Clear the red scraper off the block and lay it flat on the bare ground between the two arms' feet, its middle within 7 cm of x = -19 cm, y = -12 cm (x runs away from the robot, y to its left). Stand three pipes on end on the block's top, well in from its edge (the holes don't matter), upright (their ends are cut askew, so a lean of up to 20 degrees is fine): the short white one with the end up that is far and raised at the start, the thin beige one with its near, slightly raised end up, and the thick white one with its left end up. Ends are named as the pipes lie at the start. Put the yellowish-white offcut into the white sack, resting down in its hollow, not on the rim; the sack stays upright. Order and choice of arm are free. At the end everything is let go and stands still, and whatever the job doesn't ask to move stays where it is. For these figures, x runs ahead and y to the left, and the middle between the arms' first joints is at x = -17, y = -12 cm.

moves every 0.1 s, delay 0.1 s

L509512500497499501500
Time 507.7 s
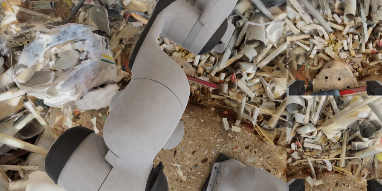C580 R643677272502600502585499448079e582593172 L544678330499600501585501447079e484593233

L517524499494498503500
L524532500493497504500
L524529502494497503460
L522526501494497503460
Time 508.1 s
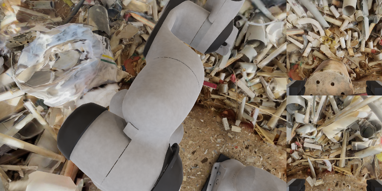C580 R643677272502600502585499448079e582593172 L551687330495600493586501449071e490589243

L521527500493497503470
L522529500493498503492
L520529500494498503510
L518529499494497503500
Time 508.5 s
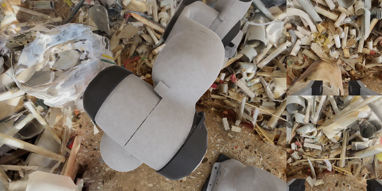C580 R643677272502600502585499448079e582593172 L559699329490598483588500452033e500587257

L517531497494498504500
L515532496494498504500
L514532495495498504500
L510532494496498504500
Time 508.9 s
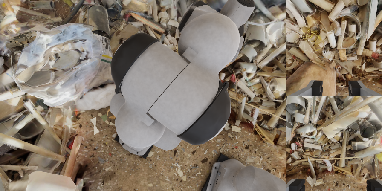C580 R643677272502600502585499448079e582593172 L565712327485595474589502455033e511588271

L507533493496499504500
L506531493497499504500
L505520497
L503514498499500502500
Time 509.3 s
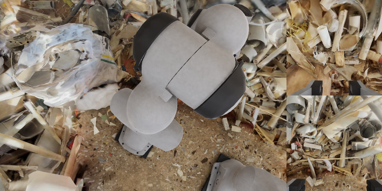C580 R643677272502600502585499448079e582593172 L567725324480593469590504457033e519591281

L501513497498500502500
L502517496498500502500
L504515497499500502500
L502510498
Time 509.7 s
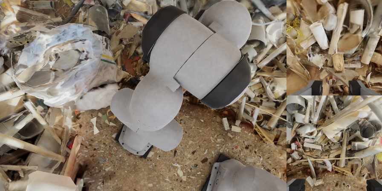C580 R643677272502600502585499448079e582593172 L568731323478592466590505457033e523593286

L501507498499500501500
L501507499
L502508499499499501500
L502508499
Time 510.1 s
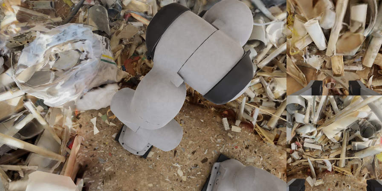C580 R643677272502600502585499448079e582593172 L568734322477591465590506457033e525595288

L502507499499500501500
L502504499
L502502500
hold
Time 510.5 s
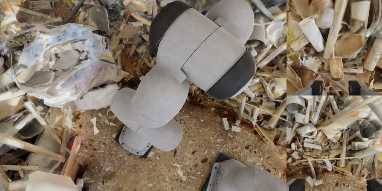C580 R643677272502600502585499448079e582593172 L568736321476590464590507457033e527596290

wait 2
L499506497494497503500
L498512495488495505500
L500511499490496503500
L500508501493497502500
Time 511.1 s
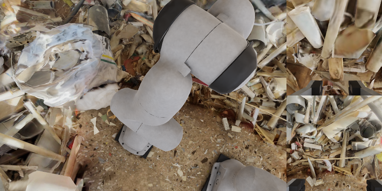C580 R643677272502600502585499448079e582593172 L568739320474585455591507460033e529599294

L499505496494497503500
L499507496493496503500
L500508500494497502500
L499505500497498501500
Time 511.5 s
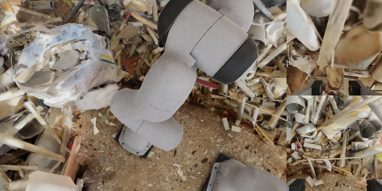C580 R643677272502600502585499448079e582593172 L567742319473580446593507464033e532603299

L499505499
L499506497
L499507497
L500504499499500499495
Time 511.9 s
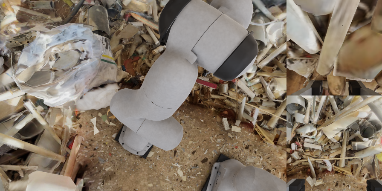C580 R643677272502600502585499448079e582593172 L567744318472579445593508464033e533604301

L500501500499500499495
L500500500500500500494
L499500500500500500494
L500500500500500500495
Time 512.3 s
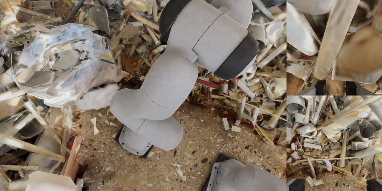C580 R643677272502600502585499448079e582593172 L567745318473578444593507464024e533605301

L500500500500500500494
L500500500500500500495
L500500500500500500495
L500500500500500500507
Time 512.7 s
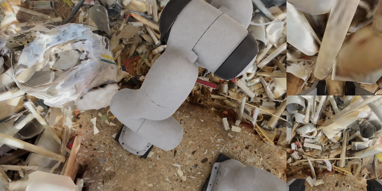C580 R643677272502600502585499448079e582593172 L567745318473578444593507464022e533605301

hold
hold
hold
L499497497498500500500
L498495494496501501500
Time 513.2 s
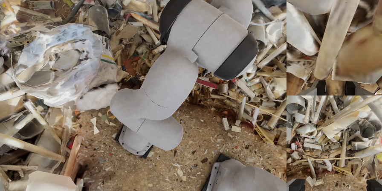C580 R643677272502600502585499448079e582593172 L567745318473578444593507464022e533605301

L497493491496502501500
L498493491498503501500
L496493491499506501500
L494492490498508501500
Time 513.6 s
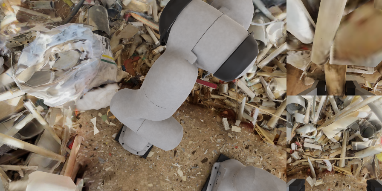C580 R643677272502600502585499448079e582593172 L565743315469575442592507460023e532604300

L496486494498506500500
L498479498499505500500
L502469504502504498500
L506465505504503497500
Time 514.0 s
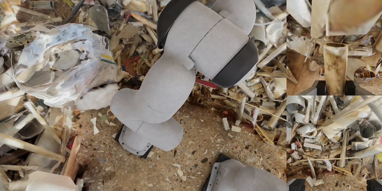C580 R643677272502600502585499448079e582593172 L564736313464574443588506453023e530600295

L514460510506502492500
L520458513508501489500
L513475509505500493500
L502494501
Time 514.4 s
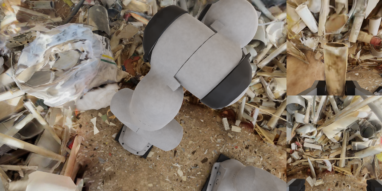C580 R643677272502600502585499448079e582593172 L571720318472583451587500451023e523593285

L498507498
L501503502
L501497502
hold
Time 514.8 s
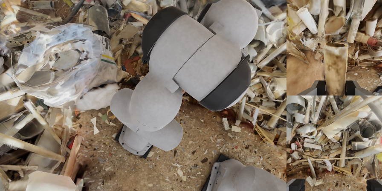C580 R643677272502600502585499448079e582593172 L571720318472583451587500451023e522593284

hold
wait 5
L497478505503499498500
L494456511506498497500
L491439513507498497500
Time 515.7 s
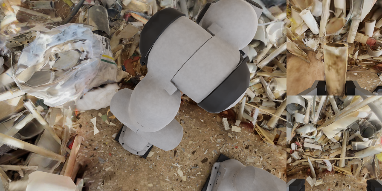C580 R643677272502600502585499448079e582593172 L571716319474585453587500451023e520592282

L491443511506498497500
L490451512505498497500
L485451512505497497500
L475451511505496498500
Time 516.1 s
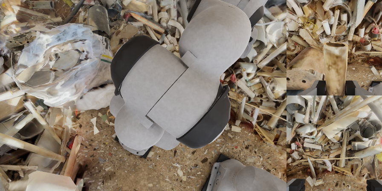C580 R643677272502600502585499448079e582593172 L567692325480590461589500454023e508587267

L470456509505495498500
L464465508505494498500
L460469507505493498500
L462476504503494499500
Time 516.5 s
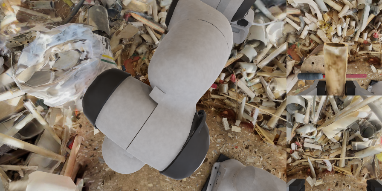C580 R643677272502600502585499448079e582593172 L554675330486593467593501462023e499587254

L466482503502495499500
L472487503502495499500
L469488503502495499500
L467487501502495499500
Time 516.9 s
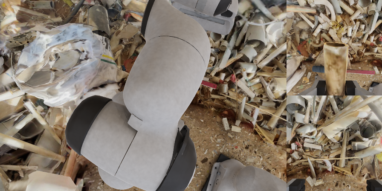C580 R643677272502600502585499448079e582593172 L540667333489595470595501470023e493588245

L468488501501495499500
L469489501502495499500
L468489502502495500500
L468489501502495499500
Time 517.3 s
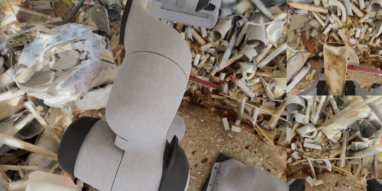C580 R643677272502600502585499448079e582593172 L527662334492596472598501478023e490590238

L468490500501495499500
L467490500501495499500
L468491500501495499500
L468491499502495499500
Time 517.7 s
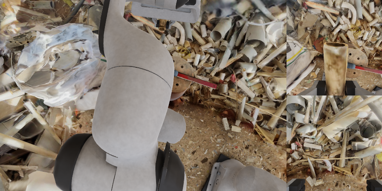C580 R643677272502600502585499448079e582593172 L513658335495596474599501486023e489592233

L467491498502496499500
L468492497501496499500
L468493497501495499500
L467494497501495500500
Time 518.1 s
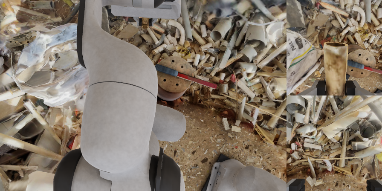C580 R643677272502600502585499448079e582593172 L499655335498597476600501494023e488594229

L468494496502496500500
L467494495501496499500
L467495494501496499500
L467496494501496499500
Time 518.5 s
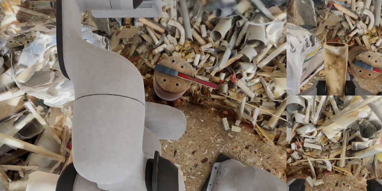C580 R643677272502600502585499448079e582593172 L486653334499598479600501501023e488595226

L468498493501496499500
L468498492501496499500
L468499492501496499500
L468499491501496500500
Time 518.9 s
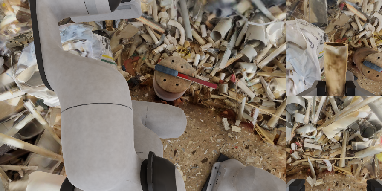C580 R643677272502600502585499448079e582593172 L472652331501598480600500508023e489596224

L468501490501496500500
L469502491501497499500
L469503490501497499500
L468503489501497500500
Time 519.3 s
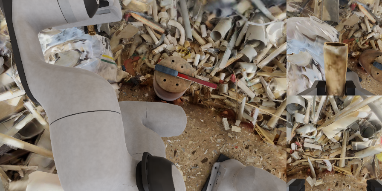C580 R643677272502600502585499448079e582593172 L458652328502598481599500514023e490597223

L469503489501497500500
L469503489501497499500
L469504489501497499500
L469504490501496500500
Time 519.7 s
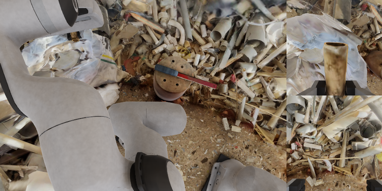C580 R643677272502600502585499448079e582593172 L445653323503598483598500519023e490597222

L469506490501496500500
L469507490500497500500
L470508490500497499500
L474515491
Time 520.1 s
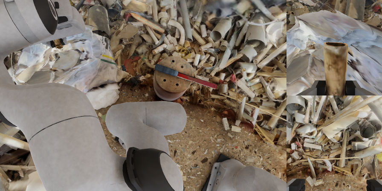C580 R643677272502600502585499448079e582593172 L431655318503599484597501525023e490596223

L477523492501498499500
L481526493
L489529494
L495531496
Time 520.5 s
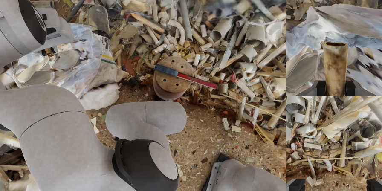C580 R643677272502600502585499448079e582593172 L422664315505599485596500528023e488595226

L497532497
L497529498
L498524498
L498524500
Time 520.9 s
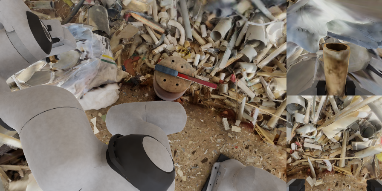C580 R643677272502600502585499448079e582593172 L421675313505599484596500528023e488595227

L499521500
L499514500
L500511500
L500510500
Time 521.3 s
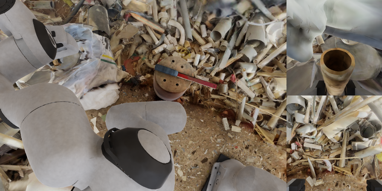C580 R643677272502600502585499448079e582593172 L421682313504599485596500528022e487594229

L501510501
L501508501
L501507501
L500508500
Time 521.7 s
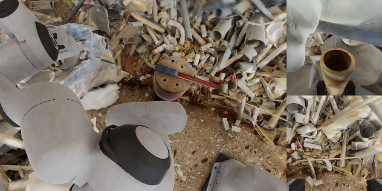C580 R643677272502600502585499448079e582593172 L421685313504599485596500528022e486594230

L500508501
L501505501
L501502501
hold
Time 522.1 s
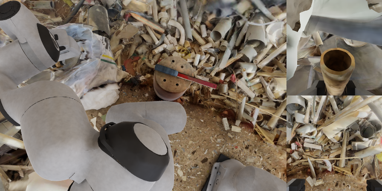C580 R643677272502600502585499448079e582593172 L420687313504599485596500528022e486593231

hold
L501501500500499500514
L501501500500499500514
L501501501500500500510
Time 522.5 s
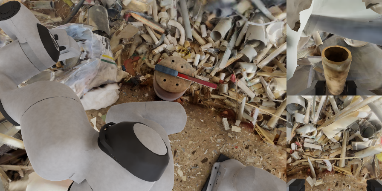C580 R643677272502600502585499448079e582593172 L420687313504599485596500528031e486593231

hold
hold
hold
L500487499
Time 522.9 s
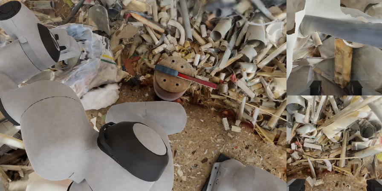C580 R643677272502600502585499448079e582593172 L421688313505599485596500528036e486594231

L500474500
L501454501
L503446503
L504441504
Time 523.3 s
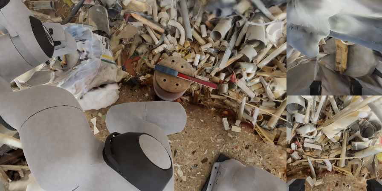C580 R643677272502600502585499448079e582593172 L420675314504599485596500528036e487595227

L504442503
L503466502
L502490501
L502506500
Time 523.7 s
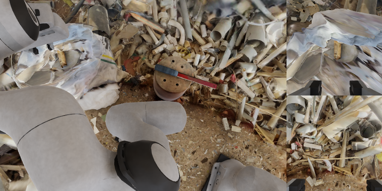C580 R643677272502600502585499448079e582593172 L421656314504599485596501528036e489595225

L501502501
L500499501
hold
hold
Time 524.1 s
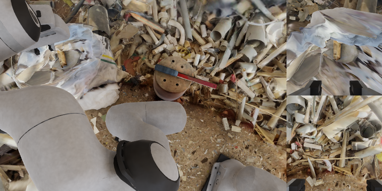C580 R643677272502600502585499448079e582593172 L422658315504599485596500528036e489596225

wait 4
L514498505500506500500
L528497509500512500500
L531497510500512501500
L528498508500511500500
L528498508499513500500
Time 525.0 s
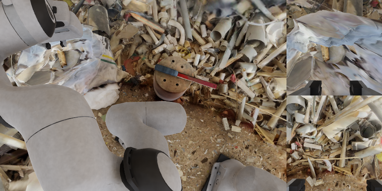C580 R643677272502600502585499448079e582593172 L431656318502599484599500513036e489597223

L529497509499512500500
L529497510499512501500
L529497509500513500500
L528498509500511500500
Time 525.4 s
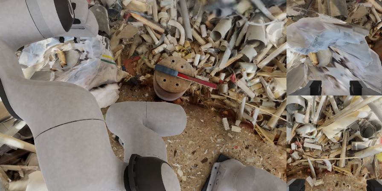C580 R643677272502600502585499448079e582593172 L443655322499598482600500494036e488598221

L529498508500511500516
L530498509499513500516
L529498508500512501510
L528499507499512501500
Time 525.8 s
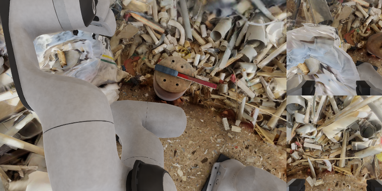C580 R643677272502600502585499448079e582593172 L456654326495598482597500475053e486599220

L529500506499514500500
L526500505500511501500
L527501505500511501500
L529502503499514501500
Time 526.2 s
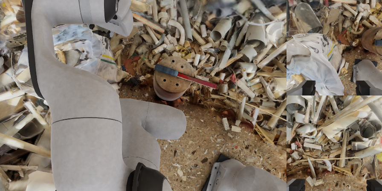C580 R643677272502600502585499448079e582593172 L467654329490598481591501458052e484599220

L526502503499511501500
L526504503499511502500
L527505502499514501500
L525505501499511502500
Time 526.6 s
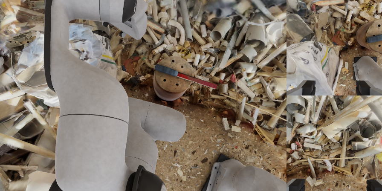C580 R643677272502600502585499448079e582593172 L478655330485597482581501441052e482599221

L525505499499511502500
L526507498499514502500
L524506498500511502500
L524508497500511502500
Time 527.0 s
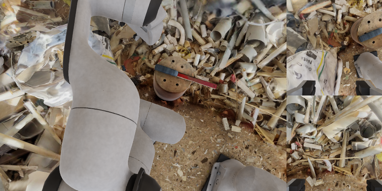C580 R643677272502600502585499448079e582593172 L489657330479596483568502427052e480600222

L524509496499514502500
L523509496499510503500
L523510495499510503500
L522511494498514503500
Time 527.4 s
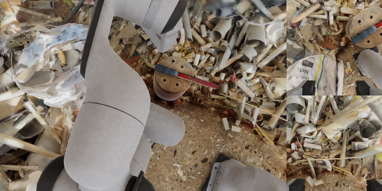C580 R643677272502600502585499448079e582593172 L499661328473595485555502416052e478600223

L522511494499511503500
L522512493500510503500
L522512494499513503500
L521511493499511503500
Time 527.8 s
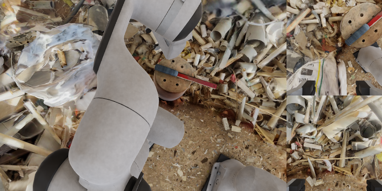C580 R643677272502600502585499448079e582593172 L508665326466593488539502408052e476599225

L522513493499511504500
L522515493499513503500
L519514493500510503500
L518515492500511503500
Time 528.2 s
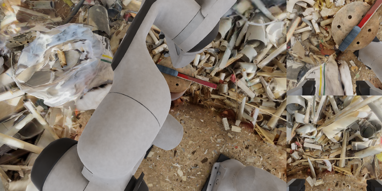C580 R643677272502600502585499448079e582593172 L517671322459591493521501402052e475598228

L518516493499514504500
L517515493500511504500
L515519492500510504500
L513520491500514503500
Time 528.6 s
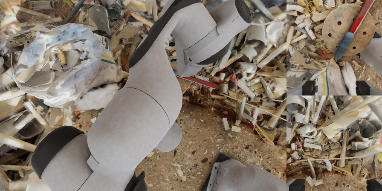C580 R643677272502600502585499448079e582593172 L524677319453588498504500400052e475596231

L512519490501511504500
L509521490502509504500
L506519494501511503500
L508524490501512503500
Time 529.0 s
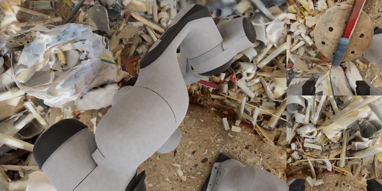C580 R643677272502600502585499448079e582593172 L528685315449586506488500401052e475596233

L504514494501506502500
L503508498502504502500
L503509497501505502500
L504513494501506502500
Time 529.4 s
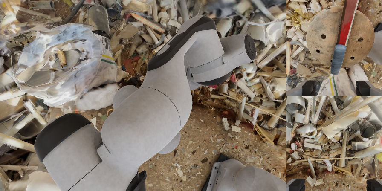C580 R643677272502600502585499448079e582593172 L530690312447584512477500403052e475595235

L503511496501504501500e497499508
L502507498502504500500e496499507
L502507498501503500500
L502507497501503501500
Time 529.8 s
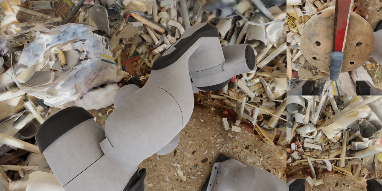C580 R643677272502600502585499448079e582593172 L531694310446583516471500404052e476594237

L502506498501503501500
L503506498501503501500
L501504499
L500502500
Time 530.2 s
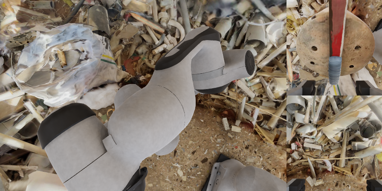C580 R643677272502600502585499448079e582593172 L532697309445582518468499405052e476593239

hold
hold
L496509502502501502500
L492516504503502504500
L490519504502502505500
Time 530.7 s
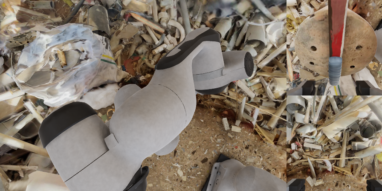C580 R643677272502600502585499448079e582593172 L531699309444581519467499406052e477593239

L494510503
L498507502
L499508501
L498511501501500501500
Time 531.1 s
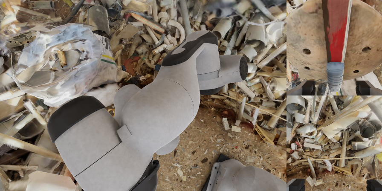C580 R643677272502600502585499448079e582593172 L528703310441578521466499406052e481591242

L499508502
L500506501
L501506501
L500507501
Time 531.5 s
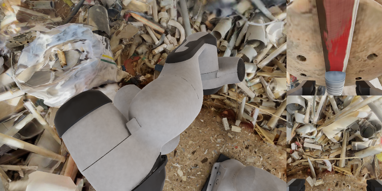C580 R643677272502600502585499448079e582593172 L528707310441578521466499406052e485590244

L500508501e503497510
L500504501501500500494e499499507
L500501500501501499494
L500499500500501500489
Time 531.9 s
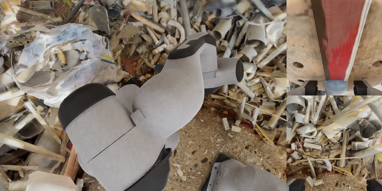C580 R643677272502600502585499448079e582593172 L528709310441578521466500406044e486589247

L500500500500500500489
L500500500500500500494
L500500500500500499489
L500500500500500499489
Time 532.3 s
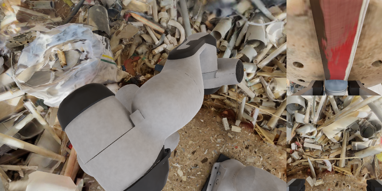C580 R643677272502600502585499448079e582593172 L528709310441578522466500406029e486589246

L500500500500500500489
L500500500500500500494
L500500500500500500494
L500500500500500500494
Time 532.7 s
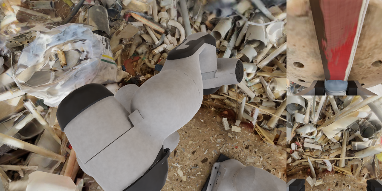C580 R643677272502600502585499448079e582593172 L528709310441578521466500406026e485589246

L500500500500500500504
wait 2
L512482494500498500500
L524465488500497500500
L531470478500493501500
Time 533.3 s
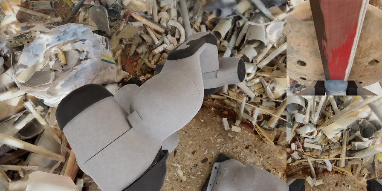C580 R643677272502600502585499448079e582593172 L531705309441578521467500406026e485589246

L527491473500489501500
L524507473499487501500
L517502485500493500500
L516498484500493500500
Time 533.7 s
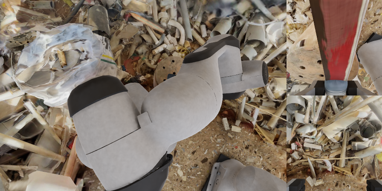C580 R643677272502600502585499448079e582593172 L541701299438578512480500402026e488588249

L518503478500489500500
L526505471499488500500
L518502483500493501500
L515502483500492501500
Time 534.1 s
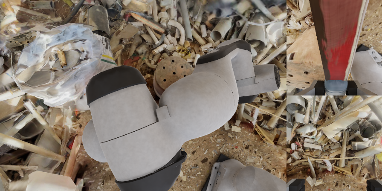C580 R643677272502600502585499448079e582593172 L549702291437578504494500400026e495587252

L517503477500488500500
L525506471499488500500
L521508470500488501500
L516511470500486500500
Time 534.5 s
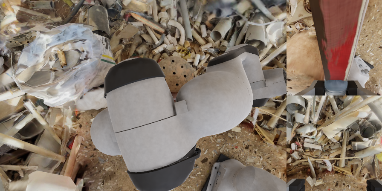C580 R643677272502600502585499448079e582593172 L556704281437578494510500400026e501587255

L512511473499488500500
L509513473500488500500
L506516471500486500500
L504517472500488500500
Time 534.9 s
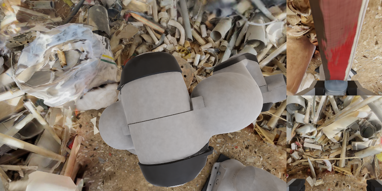C580 R643677272502600502585499448079e582593172 L561709270439577482529500404026e506587257

L498519474500489500500
L496520474499488500500
L494523472499487500500
L493523472500488500500
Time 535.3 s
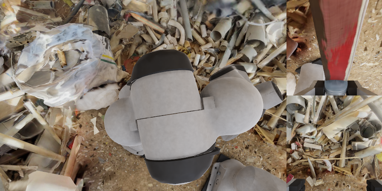C580 R643677272502600502585499448079e582593172 L559716259443577471545500411026e510587258

L492523473500489500500
L491523472500488500500
L494515483500493499500
L494514483500495499500
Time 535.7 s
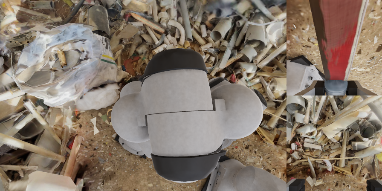C580 R643677272502600502585499448079e582593172 L556725249448576462559500419026e515588259

L493516478500493500500
L488523470500492500500
L492516481500495499500
L493513483
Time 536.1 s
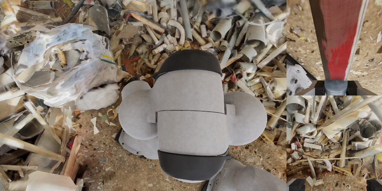C580 R643677272502600502585499448079e582593172 L552732240451576458566501425026e519589258

L490514479499498500500
L484521471500497500500
L491514481
L492512483
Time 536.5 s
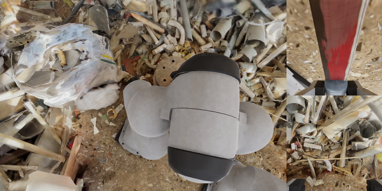C580 R643677272502600502585499448079e582593172 L547738231453576456568501427026e526590258

L491512481
L487516477
L490513482
L497506491
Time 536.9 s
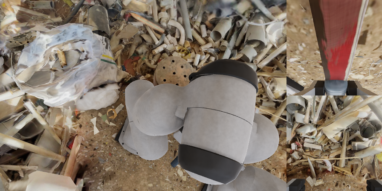C580 R643677272502600502585499448079e582593172 L542744224453576456568501427026e533593256

L498507494
L498509494
L497511493
L499508494
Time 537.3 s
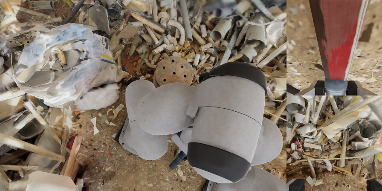C580 R643677272502600502585499448079e582593172 L541747221453576456569500427026e537595256

L500505496
L500506497
L500508498
L501508499
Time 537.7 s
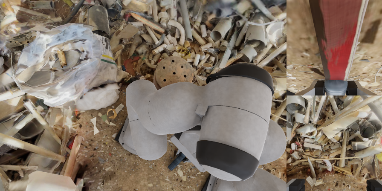C580 R643677272502600502585499448079e582593172 L540749220453577456569500427026e542598256

L501505499
L501502500
hold
hold
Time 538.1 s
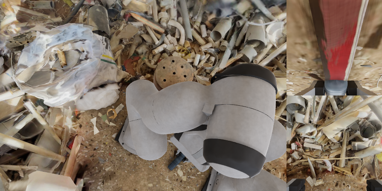C580 R643677272502600502585499448079e582593172 L540751220453577456569500427026e545600257

hold
L500500499500500500514
L500500499500500500511
L500500499500500500509
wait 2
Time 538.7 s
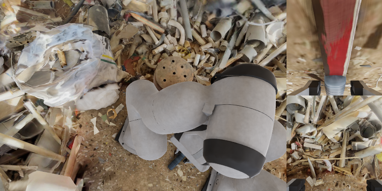C580 R643677272502600502585499448079e582593172 L541751220453577456569500427037e545599257

hold
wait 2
L501493502
L503486503
L504479505
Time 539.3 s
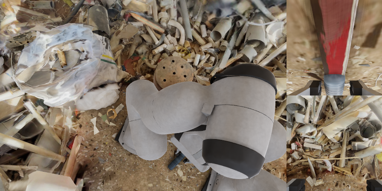C580 R643677272502600502585499448079e582593172 L541750220453577456569500427036e543598257

L503479506
L500488504
L499496502
hold
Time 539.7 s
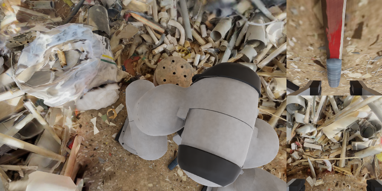C580 R643677272502600502585499448079e582593172 L542743221454577456569500427036e533593255

hold
hold
hold
L508493512502500499500
L516487522503499497500
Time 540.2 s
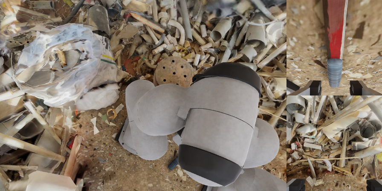C580 R643677272502600502585499448079e582593172 L543743222454577456569500427036e532593255

L520481529503499497500
L509488517
L509490515502500499500
L514488519503499497500
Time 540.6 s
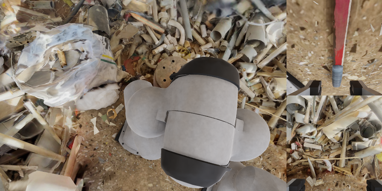C580 R643677272502600502585499448079e582593172 L549738230457580458569500428036e522589256

L520482528504499496500
L510487517
L510490515502500499500
L514488520502499498500
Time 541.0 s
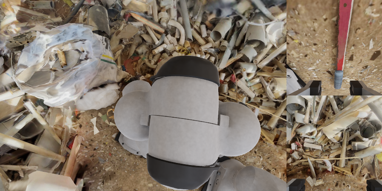C580 R643677272502600502585499448079e582593172 L555733238461583462570500429036e515588256

L520482528503499497500
L510487517
L510490515502500498494
L514490521503499497494
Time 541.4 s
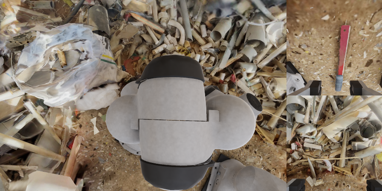C580 R643677272502600502585499448079e582593172 L561728247464586464571500429035e511587256

L519485530504498496495
L510490517
L509493516502500499500
L512492523504499497500
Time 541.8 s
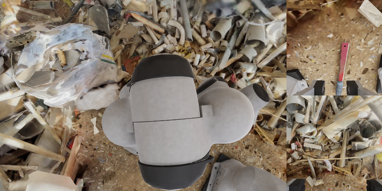C580 R643677272502600502585499448079e582593172 L567724255468589467572500431028e508587256

L518489533505498496500
L509493519
L508495517502500499500
L512495524503499497500
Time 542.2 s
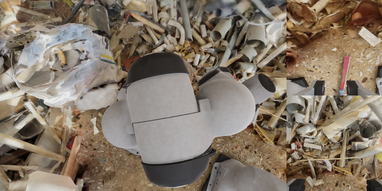C580 R643677272502600502585499448079e582593172 L572721265473592471573500432028e508587257

L517494535504499496500
L509497520
L509499517503500498500
L511499524504499496500
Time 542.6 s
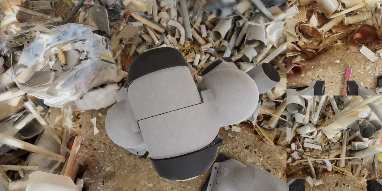C580 R643677272502600502585499448079e582593172 L578719275477594475574500433028e510587260

L515498536505498496500
L508500522
L509500519503499498500
L510500524504499496500
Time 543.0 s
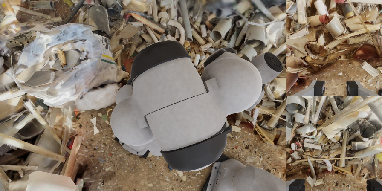C580 R643677272502600502585499448079e582593172 L583719286482596480575500434028e513587263

L513500535505498495500
L507502522
L507503519503500498500
L508504525505499497500
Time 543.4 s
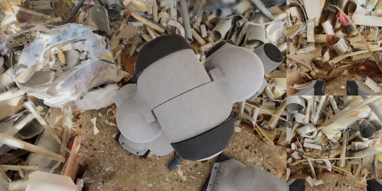C580 R643677272502600502585499448079e582593172 L587719296488598485577500436028e516588267

L510506537506498496500
L502516532505498496500
L496522525505498496500
L491525520505498496500
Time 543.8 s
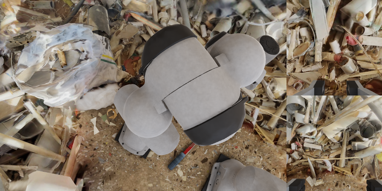C580 R643677272502600502585499448079e582593172 L589723309494599492579500438028e520590272

L494515513504499497500
L494511507502499498500
L493511503502499499500
L491514505
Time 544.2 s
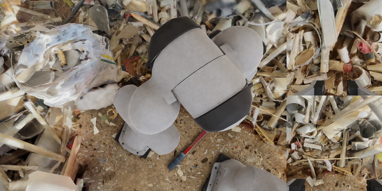C580 R643677272502600502585499448079e582593172 L586730314498600496580500440028e524591277

L493513505502499499500
L495508504
L495506502
L495506502501499499500
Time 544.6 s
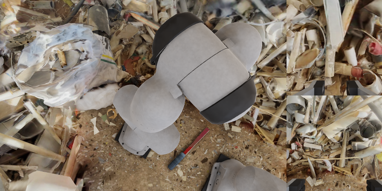C580 R643677272502600502585499448079e582593172 L584735315499600498580500441028e526593280

L496506503
L496507503
L496506502501500500500
L498503502
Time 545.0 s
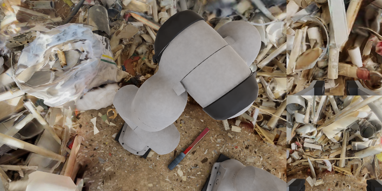C580 R643677272502600502585499448079e582593172 L582737316500600499581500441028e528594282

hold
hold
hold
hold
hold
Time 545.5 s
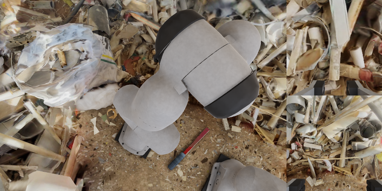C580 R643677272502600502585499448079e582593172 L582738316500600500581500441028e528594282

L499506500500502500500
L499512500500503500500
L499515500500503500500
L500512501500503500500
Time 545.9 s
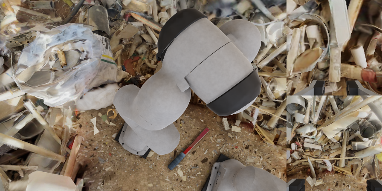C580 R643677272502600502585499448079e582593172 L581741316500600500579500439028e530595284

L500505501
L500505501
L500507500
L500508500500501500500
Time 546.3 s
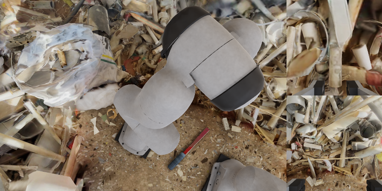C580 R643677272502600502585499448079e582593172 L581744316500600500578500438028e532597286

L500507500
L500506500
L500504500500500500495
L501502500500500500495
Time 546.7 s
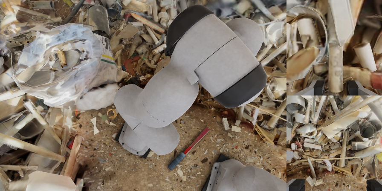C580 R643677272502600502585499448079e582593172 L581746316500600500578500437026e534598287

L501500501500500500495
L501500500500500500495
L500500500500500500495
L500500500500500500495
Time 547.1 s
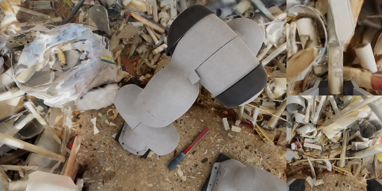C580 R643677272502600502585499448079e582593172 L581747316500600500578500437019e535599288

L500500500500500500495
L500500500500500500495
L500500500500500500508
hold
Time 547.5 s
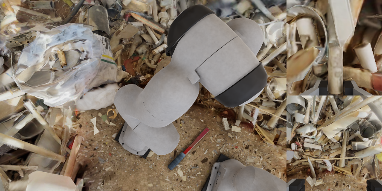C580 R643677272502600502585499448079e582593172 L581747316500600500578500437018e535599288

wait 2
L498498497
L495495494
L494485492498501501500
L495476493497501503500
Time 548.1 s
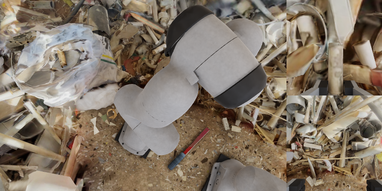C580 R643677272502600502585499448079e582593172 L580745315499600499577500437018e533597286

L494465501493501507500
L493461506489501509500
L492462512486501511500
L491466515485501512500
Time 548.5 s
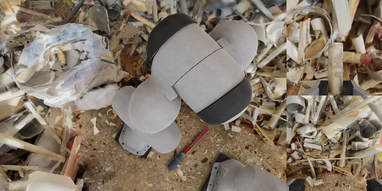C580 R643677272502600502585499448079e582593172 L577732315489599489577501436018e523592279

L490469515485502512500
L491467516485502512500
L489468514486501512500
L489469513486501512500
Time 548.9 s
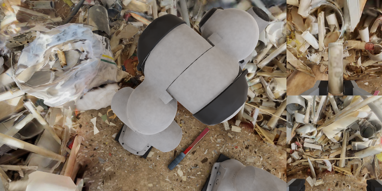C580 R643677272502600502585499448079e582593172 L573718321471591469575502434018e520591279

L486473511486502512500
L484473510485502512500
L481474507485502512500
L479475505485501512500
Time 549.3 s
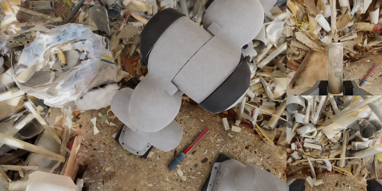C580 R643677272502600502585499448079e582593172 L566706326454576453573502432018e522593284

L476477503486502511500
L475479501486502511500
L473480499486501511500
L473480499485501511500
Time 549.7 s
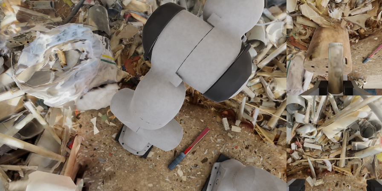C580 R643677272502600502585499448079e582593172 L555697326441556441572502430018e524595289

L471482498485502511500
L471484496486502512500
L470491490487501511500
L471496487488501509500
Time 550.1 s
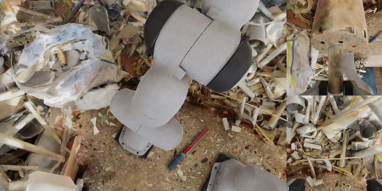C580 R643677272502600502585499448079e582593172 L543690325432531434570501428018e525597292

L478500489491501506500
L484501490493501504500
L488502491494500503500
L487503490495500503500
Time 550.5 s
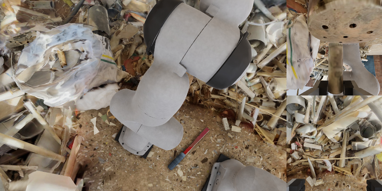C580 R643677272502600502585499448079e582593172 L534690321428517432569499427018e525597294

L489503492496500502500
L492502494497500501500
L494501495497500501500
L494501495497500501500
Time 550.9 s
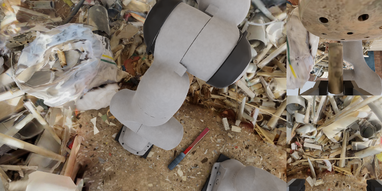C580 R643677272502600502585499448079e582593172 L530691318428511432569499427018e525598294

L494501495497500501500
L494502495497499501500
L495502496
L497501498
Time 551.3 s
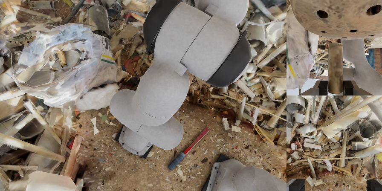C580 R643677272502600502585499448079e582593172 L527691316427507432569499427018e525598295

hold
hold
hold
L500504499499500500500
L500508499
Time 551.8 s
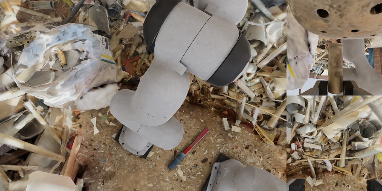C580 R643677272502600502585499448079e582593172 L527692316428506431569498427018e525598295

L500510499499500501500
L501506500
L501504500
L501505501
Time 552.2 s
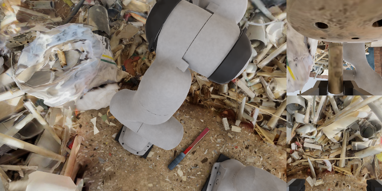C580 R643677272502600502585499448079e582593172 L526694316427505431569498427018e526599297

L501506500
L501506499
L501505500
L501504500
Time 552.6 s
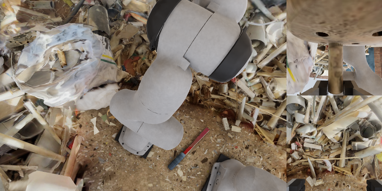C580 R643677272502600502585499448079e582593172 L527696316427505431569498427018e527600298

L501502500
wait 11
L500502500499500500514
L500502500499500500511
L500500499499500500507
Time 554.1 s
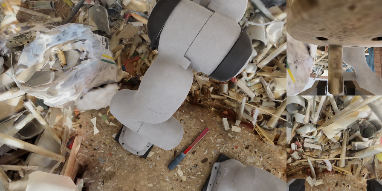C580 R643677272502600502585499448079e582593172 L527697316428505431569498427026e527600298

L500497500
L500497500
hold
hold
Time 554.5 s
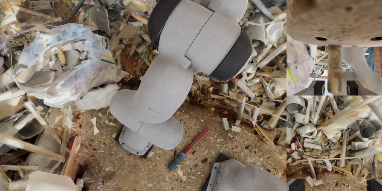C580 R643677272502600502585499448079e582593172 L527697316428505431569498427028e527601298

hold
L502499502
L504499505
L506498506
L506499506
L506499505
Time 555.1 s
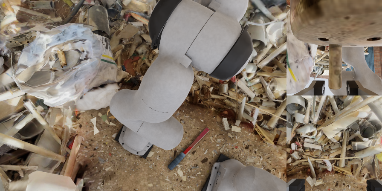C580 R643677272502600502585499448079e582593172 L528697317428505431569497427028e528601299

L506499505
L504499503
L502500501
hold
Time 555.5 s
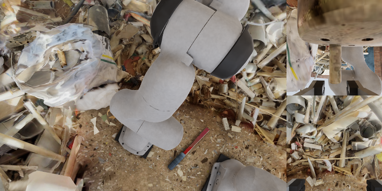C580 R643677272502600502585499448079e582593172 L530696319427505431569497427028e528602300

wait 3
L509500511506497496500
L518500521512493491500
L522498528515491489500
L519497525514491490500
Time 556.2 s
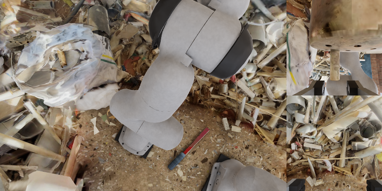C580 R643677272502600502585499448079e582593172 L535697325433518428573499432028e527601299

L519502522514492490500
L520503522514492490500
L519504520514492490500
L519507518513492489500
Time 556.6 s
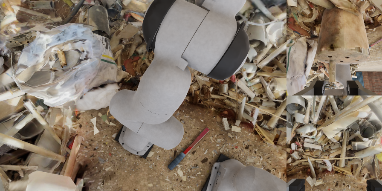C580 R643677272502600502585499448079e582593172 L544697335446543427581501441028e524599298

L518512514513492489500
L518514512514492489500
L517518507514493488500
L517520505513493488500
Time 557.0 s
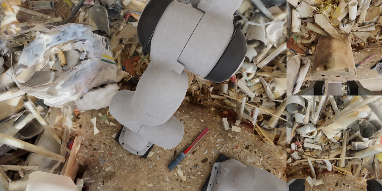C580 R643677272502600502585499448079e582593172 L552702341463564433587497450028e522597296

L516524501513493488500
L516527501513493488500
L515528498513493487500
L516528498513494487500
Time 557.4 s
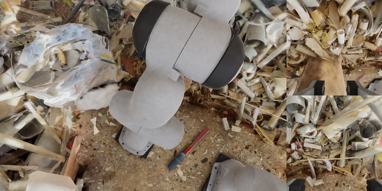C580 R643677272502600502585499448079e582593172 L559712343483581444590490458028e520595292

L516530498514494487500
L514530498512494489500
L508520498508496493500
L503516499505498496500
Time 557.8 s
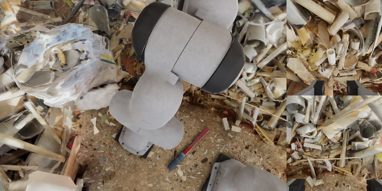C580 R643677272502600502585499448079e582593172 L565724342501591458591482463028e520594290

L502516500504499497500
L501519498504499498500
L501516499504499498500
L502509500503499498500
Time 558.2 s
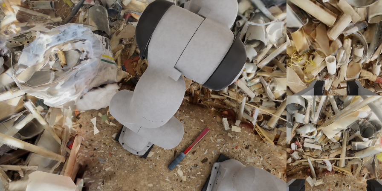C580 R643677272502600502585499448079e582593172 L566731342505593463591480464028e521596292

L500507499
L500508499502500499500
L501508500
L501508499502499499500
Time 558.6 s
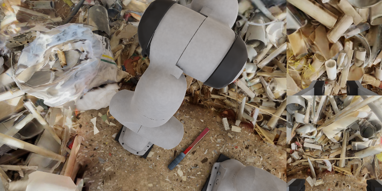C580 R643677272502600502585499448079e582593172 L566734342507594466591480464028e522596294

L500508500502499499500
L500505500
hold
hold
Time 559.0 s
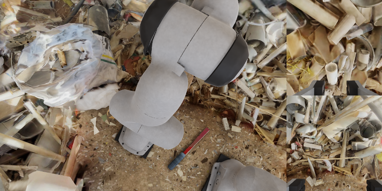C580 R643677272502600502585499448079e582593172 L566737342508594468591480464028e523597295

hold
L499506499496500501500
L498511498493500502500
L499514499493500502500
L500511501495500502500
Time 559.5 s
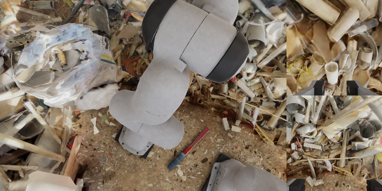C580 R643677272502600502585499448079e582593172 L566739341507592462591479465028e525599297

L499508500495500502500
L499507501495500502500
L499505502497500502500
L499503501
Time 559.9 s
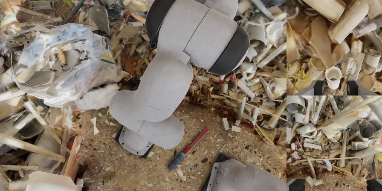C580 R643677272502600502585499448079e582593172 L566743341505590456592479467028e527602301

L499502501
L499503500
L499504500
L500504501
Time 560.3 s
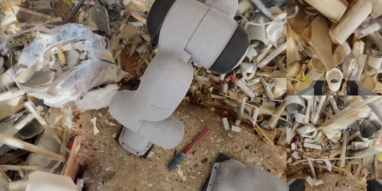C580 R643677272502600502585499448079e582593172 L566744341504590456592479467028e527603302

L500503501
L500503501
L500503500
L500502500
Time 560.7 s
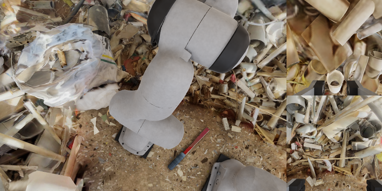C580 R643677272502600502585499448079e582593172 L566745341504590456592479467028e527603303

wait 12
L500502500500500500495
L500502500500500500495
L499502500500500500495
L499498499500500500495
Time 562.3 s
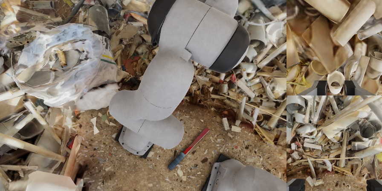C580 R643677272502600502585499448079e582593172 L566745341504590456592480467022e527603303

L499498499500500500495
L499498499500500500495
L499498499500500500508
hold
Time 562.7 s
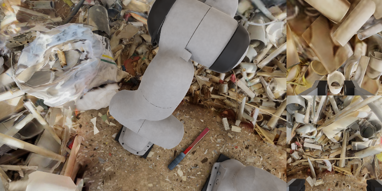C580 R643677272502600502585499448079e582593172 L566745341504590456592480467021e527603303

hold
hold
hold
hold
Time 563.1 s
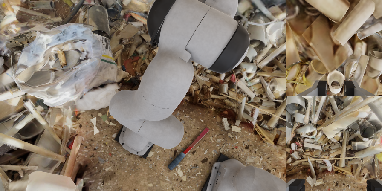C580 R643677272502600502585499448079e582593172 L566744341504590456592480467021e527603302

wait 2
L499497499
L498495499
L496492498
L496491499
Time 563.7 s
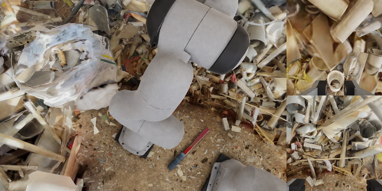C580 R643677272502600502585499448079e582593172 L565743340504590456592479467021e526602301

L494488500
L493485502
L494474502
L498465501501499501500
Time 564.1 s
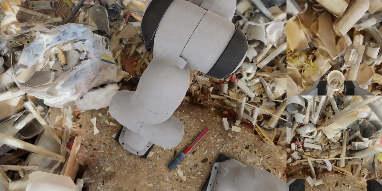C580 R643677272502600502585499448079e582593172 L563737340504590456592479467021e523599297

L501459499505493504500
L502461498509489507500
L502465496511487508500
L502466498511486508500
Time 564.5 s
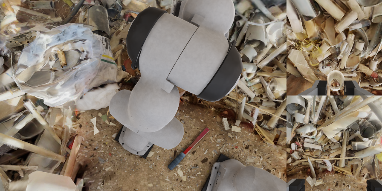C580 R643677272502600502585499448079e582593172 L563721339503593463597488477021e516592284

L501468499511487508500
L500468498511487508500
L500471495511486509500
L499474493511486509500
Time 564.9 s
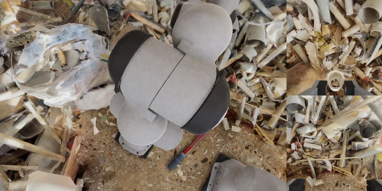C580 R643677272502600502585499448079e582593172 L563708338497598478600502496021e508587271

L497479492511487508500
L496481491511487508500
L493483490511486508500
L493484490511486508500
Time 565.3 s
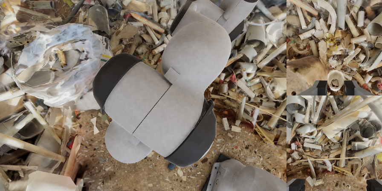C580 R643677272502600502585499448079e582593172 L561699335488599492597513518021e502587259

L492486488511487508500
L491488487511487509500
L491490486511487508500
L490491487511487508500
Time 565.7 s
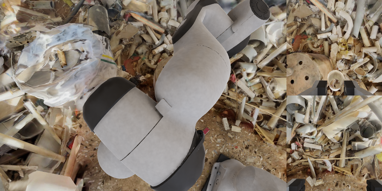C580 R643677272502600502585499448079e582593172 L558693329476597504589520540021e498587249

L489492486511486508500
L490492485511486508500
L490493485511487508500
L489494485511487508500
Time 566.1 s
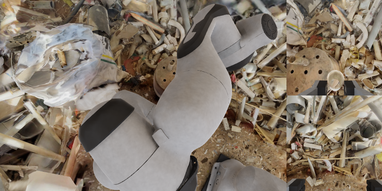C580 R643677272502600502585499448079e582593172 L553690323463592512576522561021e496589239

L488496485510487508500
L488497484510487508500
L487499484511486508500
L487500483511487508500
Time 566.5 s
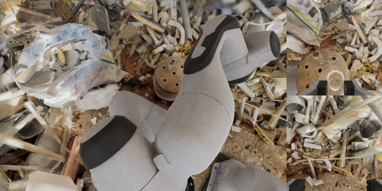C580 R643677272502600502585499448079e582593172 L547689316449584517559520578021e495592232

L486503482510487508500
L485505482510487508500
L486507483510488507500
L488506486508490505500
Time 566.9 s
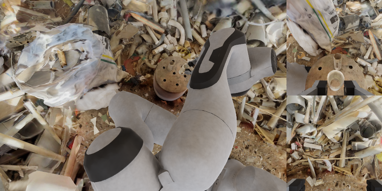C580 R643677272502600502585499448079e582593172 L539690309436574518540513591021e496594227

L491505488506492504500
L496503494503496502500
L498503495503497501500
L497503495503496501500
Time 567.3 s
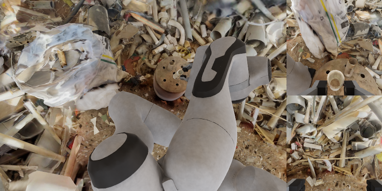C580 R643677272502600502585499448079e582593172 L535692304430569517530507595021e497595225

L495503494503496502500
L497503494503496502500
L498503495502497501500
L498503495502497501500
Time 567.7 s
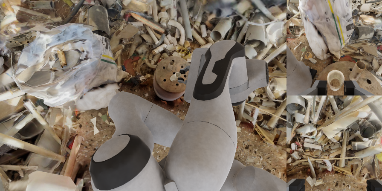C580 R643677272502600502585499448079e582593172 L533693302426566515524504597021e497595224

L497503495503497501500
L499502497
L501501499
L503500500
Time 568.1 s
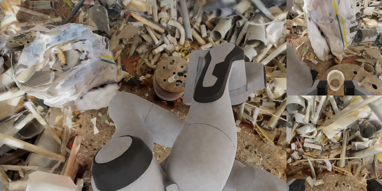C580 R643677272502600502585499448079e582593172 L531694301425564515520501598021e497595224

L503500500
L503500500
L503500500
hold
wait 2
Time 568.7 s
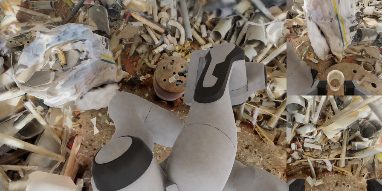C580 R643677272502600502585499448079e582593172 L532694301425565515521501598021e497596224

hold
L500503500499499497500
L499507501499499494500
L498508501499500493500
L498506500500501496500
L500505499
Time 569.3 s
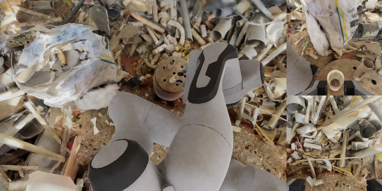C580 R643677272502600502585499448079e582593172 L532696301430570514520501598021e496596223

L500505499
L499506500
L500504500
hold
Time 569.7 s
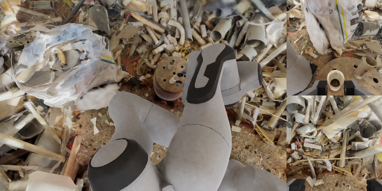C580 R643677272502600502585499448079e582593172 L532698301430570514521501598021e496596223

hold
hold
L500500500500499500514
L500500500500500500510
L500500500500500500506
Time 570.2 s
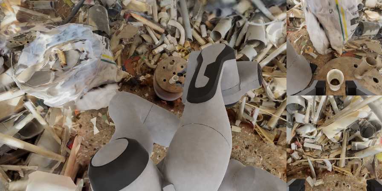C580 R643677272502600502585499448079e582593172 L532698301430570514520501598029e496596223

hold
hold
hold
hold
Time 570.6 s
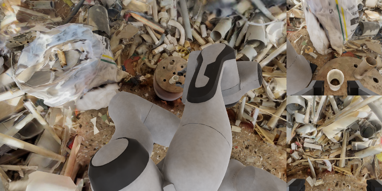C580 R643677272502600502585499448079e582593172 L532698301430570514520501598029e496596223

hold
L501497500
L503494499
L503492499
L503491499
L502492499
L503492499
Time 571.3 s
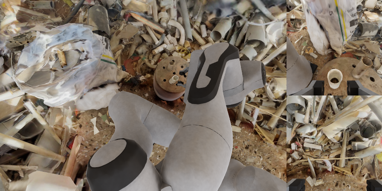C580 R643677272502600502585499448079e582593172 L533695301430570514520500598029e495596223

L502495499
L500498499
hold
hold
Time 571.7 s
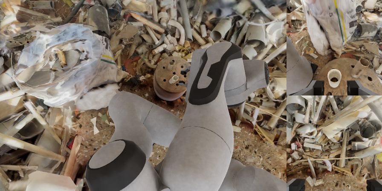C580 R643677272502600502585499448079e582593172 L534694301430570514520500598029e495596222

L510499503497502492500
L520498507495504484500
L525496511495505481500
L522497509495505482500
L524499509495505482500
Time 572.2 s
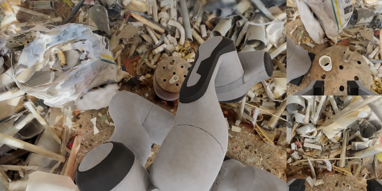C580 R643677272502600502585499448079e582593172 L542693304447584513526502596029e491597222

L525498509495505482500
L528501508494505482500
L531503507494505482500
L534508506494506484500
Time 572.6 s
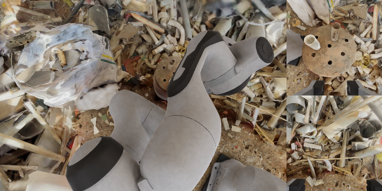C580 R643677272502600502585499448079e582593172 L554692307472596509534501594029e489595226

L535510504495506487500
L531510502496505490500
L530511501497504492500
L531514499497505494500
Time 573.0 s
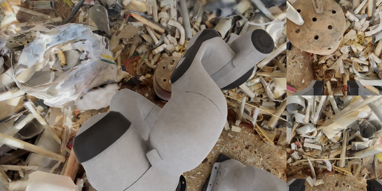C580 R643677272502600502585499448079e582593172 L567696309490599504541501591029e493591236

L534517498497505495500
L524512500498503496500
L522511500498503496500
L526513498498504496500
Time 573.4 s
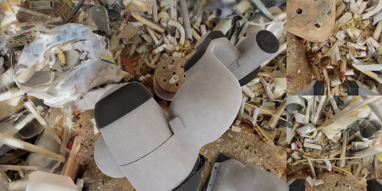C580 R643677272502600502585499448079e582593172 L578702308497600500547501588029e501588247

L535518497497505495500
L525513499498503497500
L522510500498503497500
L526511498498504496500
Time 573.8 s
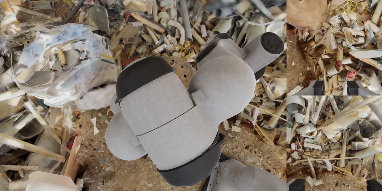C580 R643677272502600502585499448079e582593172 L589707307502600497552502586029e509587257

L535518497497505495500
L523514499498504497500
L522511500499503497500
L526512499499504496500
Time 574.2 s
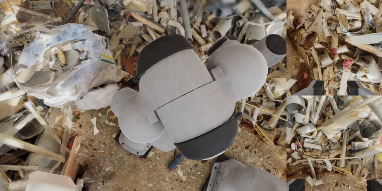C580 R643677272502600502585499448079e582593172 L599713306506600494557501582029e518588267

L534519497497505495500
L523515499498504497500
L519514499499503498500
L520519496499504498500
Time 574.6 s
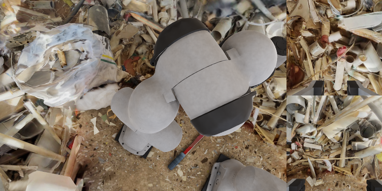C580 R643677272502600502585499448079e582593172 L610719305511599491562501579029e526592277

L525527495498504497500
L518520499499503498500
L510514500
L507512497501501500500
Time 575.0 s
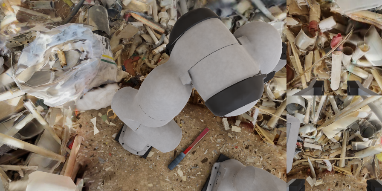C580 R643677272502600502585499448079e582593172 L617728304513598488566501576029e534597284

L507517495500502500500
L507515498
L505509500
L505507500
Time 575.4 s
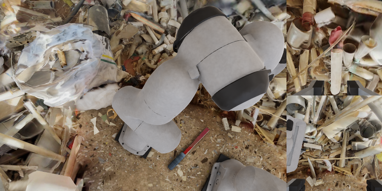C580 R643677272502600502585499448079e582593172 L619734302512599488567501574029e538600287

L504507499500501499500
L504507499
L503506499
L504506499
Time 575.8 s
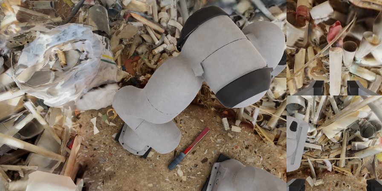C580 R643677272502600502585499448079e582593172 L620737302513598488568501574029e540602289

L504504500
L502502501
hold
hold
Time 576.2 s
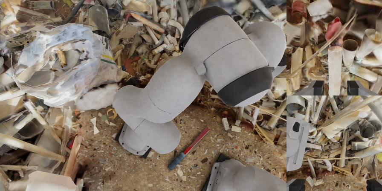C580 R643677272502600502585499448079e582593172 L621738302513598488568500574029e542603290

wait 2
L500507500
L499514500
L499518500
L500514500
L501509500
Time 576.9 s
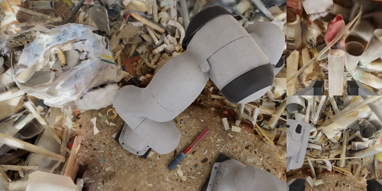C580 R643677272502600502585499448079e582593172 L620743302513598488568500573029e544606291

L501508500
L501508500
L501506500
L501505500
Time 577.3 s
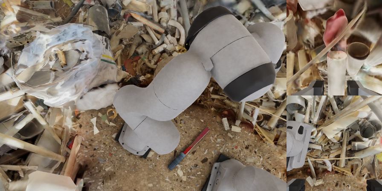C580 R643677272502600502585499448079e582593172 L620746301513598488568500573029e546608292

L502506500
L502507500
L501505500500501500495
L501502500500501500495
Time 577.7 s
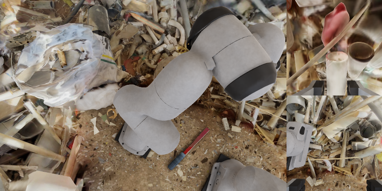C580 R643677272502600502585499448079e582593172 L620748301513598488568500573029e547609293

L501500501500500500495
L501500501500500500495
L500501500500500500495
L500501500500500500495
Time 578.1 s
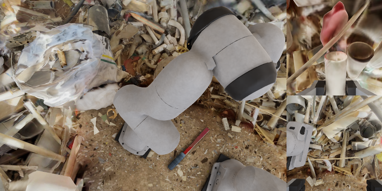C580 R643677272502600502585499448079e582593172 L620748301513598488568500573024e547609293

L500501500500500500508
hold
hold
hold
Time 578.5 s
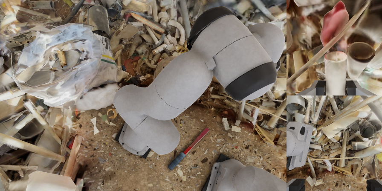C580 R643677272502600502585499448079e582593172 L620748301513598488568500573024e547609293

L502495499
L504491497
L503477496
L502467496
L486460504501498505500
L473461512503497508500
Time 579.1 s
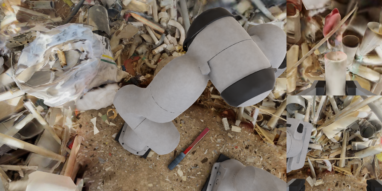C580 R643677272502600502585499448079e582593172 L622739301512599488568500573024e542603288

L464462518504496510500
L463462518504496510500
L462464518504496511500
L462463519504495510500
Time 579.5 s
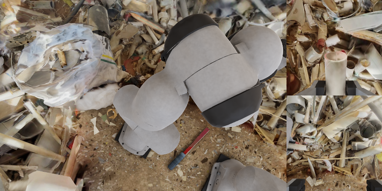C580 R643677272502600502585499448079e582593172 L608723308500600494564505577024e529593278

L461464519504495511500
L461465518505495512500
L461468514506494514500
L461470510506494516500
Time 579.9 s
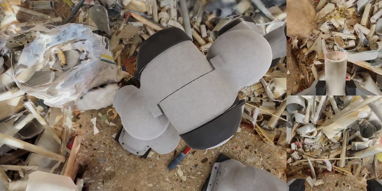C580 R643677272502600502585499448079e582593172 L593708316484599500556510582024e517588269

L463476506506493517500
L466479505507493517500
L468484502507493516500
L469484499507493516500
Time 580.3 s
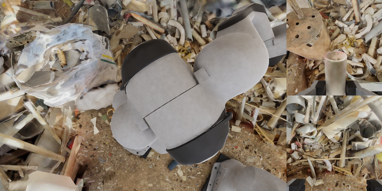C580 R643677272502600502585499448079e582593172 L578698319461592506545514588024e511587264

L470485499507493516500
L471485499507493517500
L471487499507493517500
L471487499507493516500
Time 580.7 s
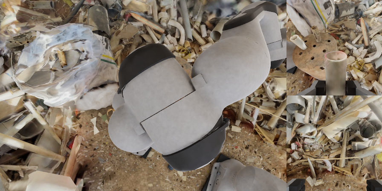C580 R643677272502600502585499448079e582593172 L565692319440579509532514594024e510587262

L472489497507494516500
L473491495506494516500
L474496492506493517500
L474499491507493516500
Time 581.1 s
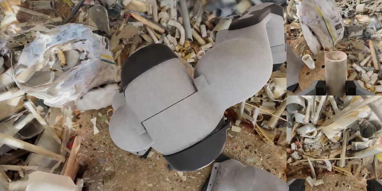C580 R643677272502600502585499448079e582593172 L554688317422562509520511597024e511587262

L477503490506494515500
L481503489505495513500
L485503491505495510500
L492502496503498505500
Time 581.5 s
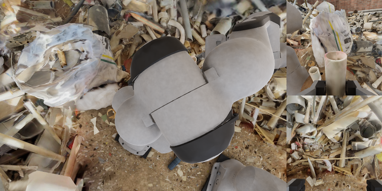C580 R643677272502600502585499448079e582593172 L545689313411545506510507599024e514588265

L492501497502499504500
L492501496502498505500
L491502495502497506500
L493503496502498505500
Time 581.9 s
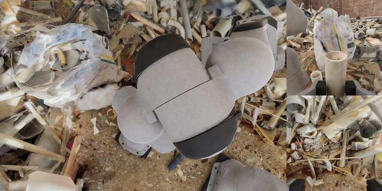C580 R643677272502600502585499448079e582593172 L542690311408538504506504600024e516588267

L494501496502498505500
L493500496502499505500
L493501496502498504500
L495501497502499503500
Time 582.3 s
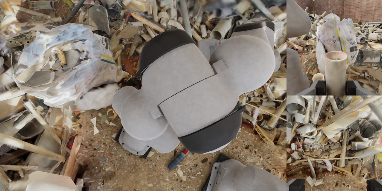C580 R643677272502600502585499448079e582593172 L539691309405532503504502600024e518589269

L498500498
hold
hold
hold
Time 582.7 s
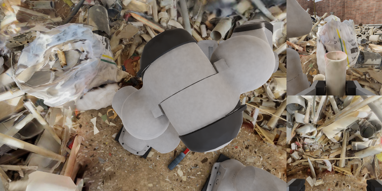C580 R643677272502600502585499448079e582593172 L539691309405531502503501600024e518589269

hold
hold
hold
hold
hold
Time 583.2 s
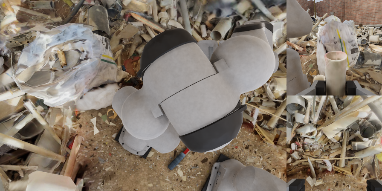C580 R643677272502600502585499448079e582593172 L538691309405530502503501600024e519589269

hold
L499503500
L498506501500500501500
L498508501
L499508501
L500506501
L499505500
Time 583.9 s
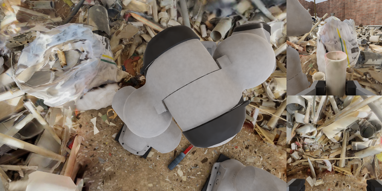C580 R643677272502600502585499448079e582593172 L538693309404529502503501600024e520589271

L499506500
L499504501
L500502501
L500502501
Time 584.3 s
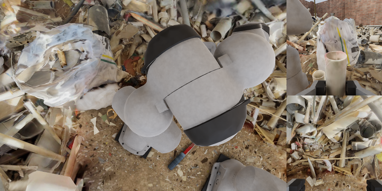C580 R643677272502600502585499448079e582593172 L538694309404529502503501600024e521590271

L500502501
L500502501
L500502501
L500502501
L500502501
L500502501
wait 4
L500502500500500500516
L500502500500500500516
L499500500500500501511
L500497500
L500497499
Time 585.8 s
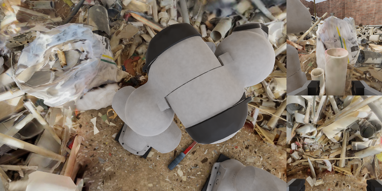C580 R643677272502600502585499448079e582593172 L538695309404529503503501600041e521590272

L501498499
L505497499
L509496499
L515491500500500497500
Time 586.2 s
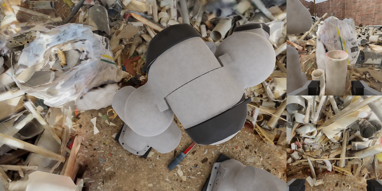C580 R643677272502600502585499448079e582593172 L539694309404529503503501600040e521590271

L516489501500500495500
L514484503499500489516
L510482503499500485516
L508481504500499483521
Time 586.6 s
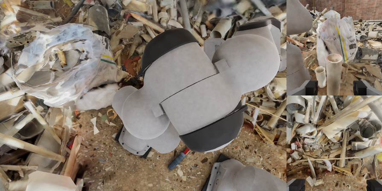C580 R643677272502600502585499448079e582593172 L545689310408540503503501600051e517589268

L507482504499499484510
L509484504499500484519
L509483504500500483512
L504489502500500490508
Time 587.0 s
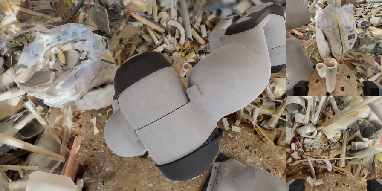C580 R643677272502600502585499448079e582593172 L550681312421561502503501600074e507587258

hold
L499506500
L501503501
hold
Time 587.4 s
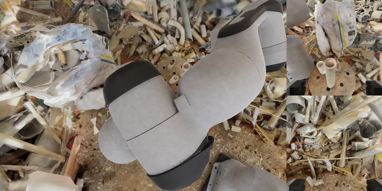C580 R643677272502600502585499448079e582593172 L550680312424565501503501600078e503587254

hold
hold
hold
hold
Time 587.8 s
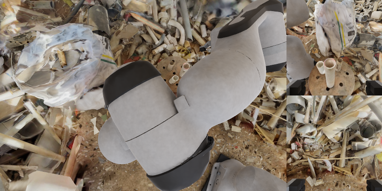C580 R643677272502600502585499448079e582593172 L550679312424565502503501600078e503587254

hold
hold
hold
hold
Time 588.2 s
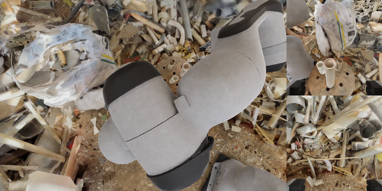C580 R643677272502600502585499448079e582593172 L550679312424565502503501600078e503587254

hold
hold
hold
hold
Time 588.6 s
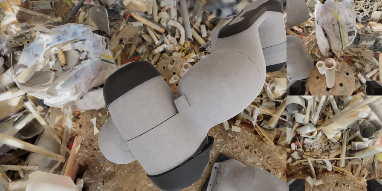C580 R643677272502600502585499448079e582593172 L550679312424565502503501600078e503587254

hold
hold
hold
hold
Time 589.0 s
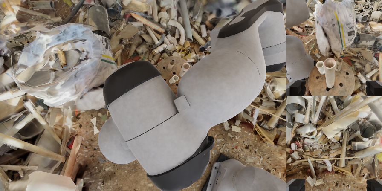C580 R643677272502600502585499448079e582593172 L550680312424565502503501600078e503587254

done
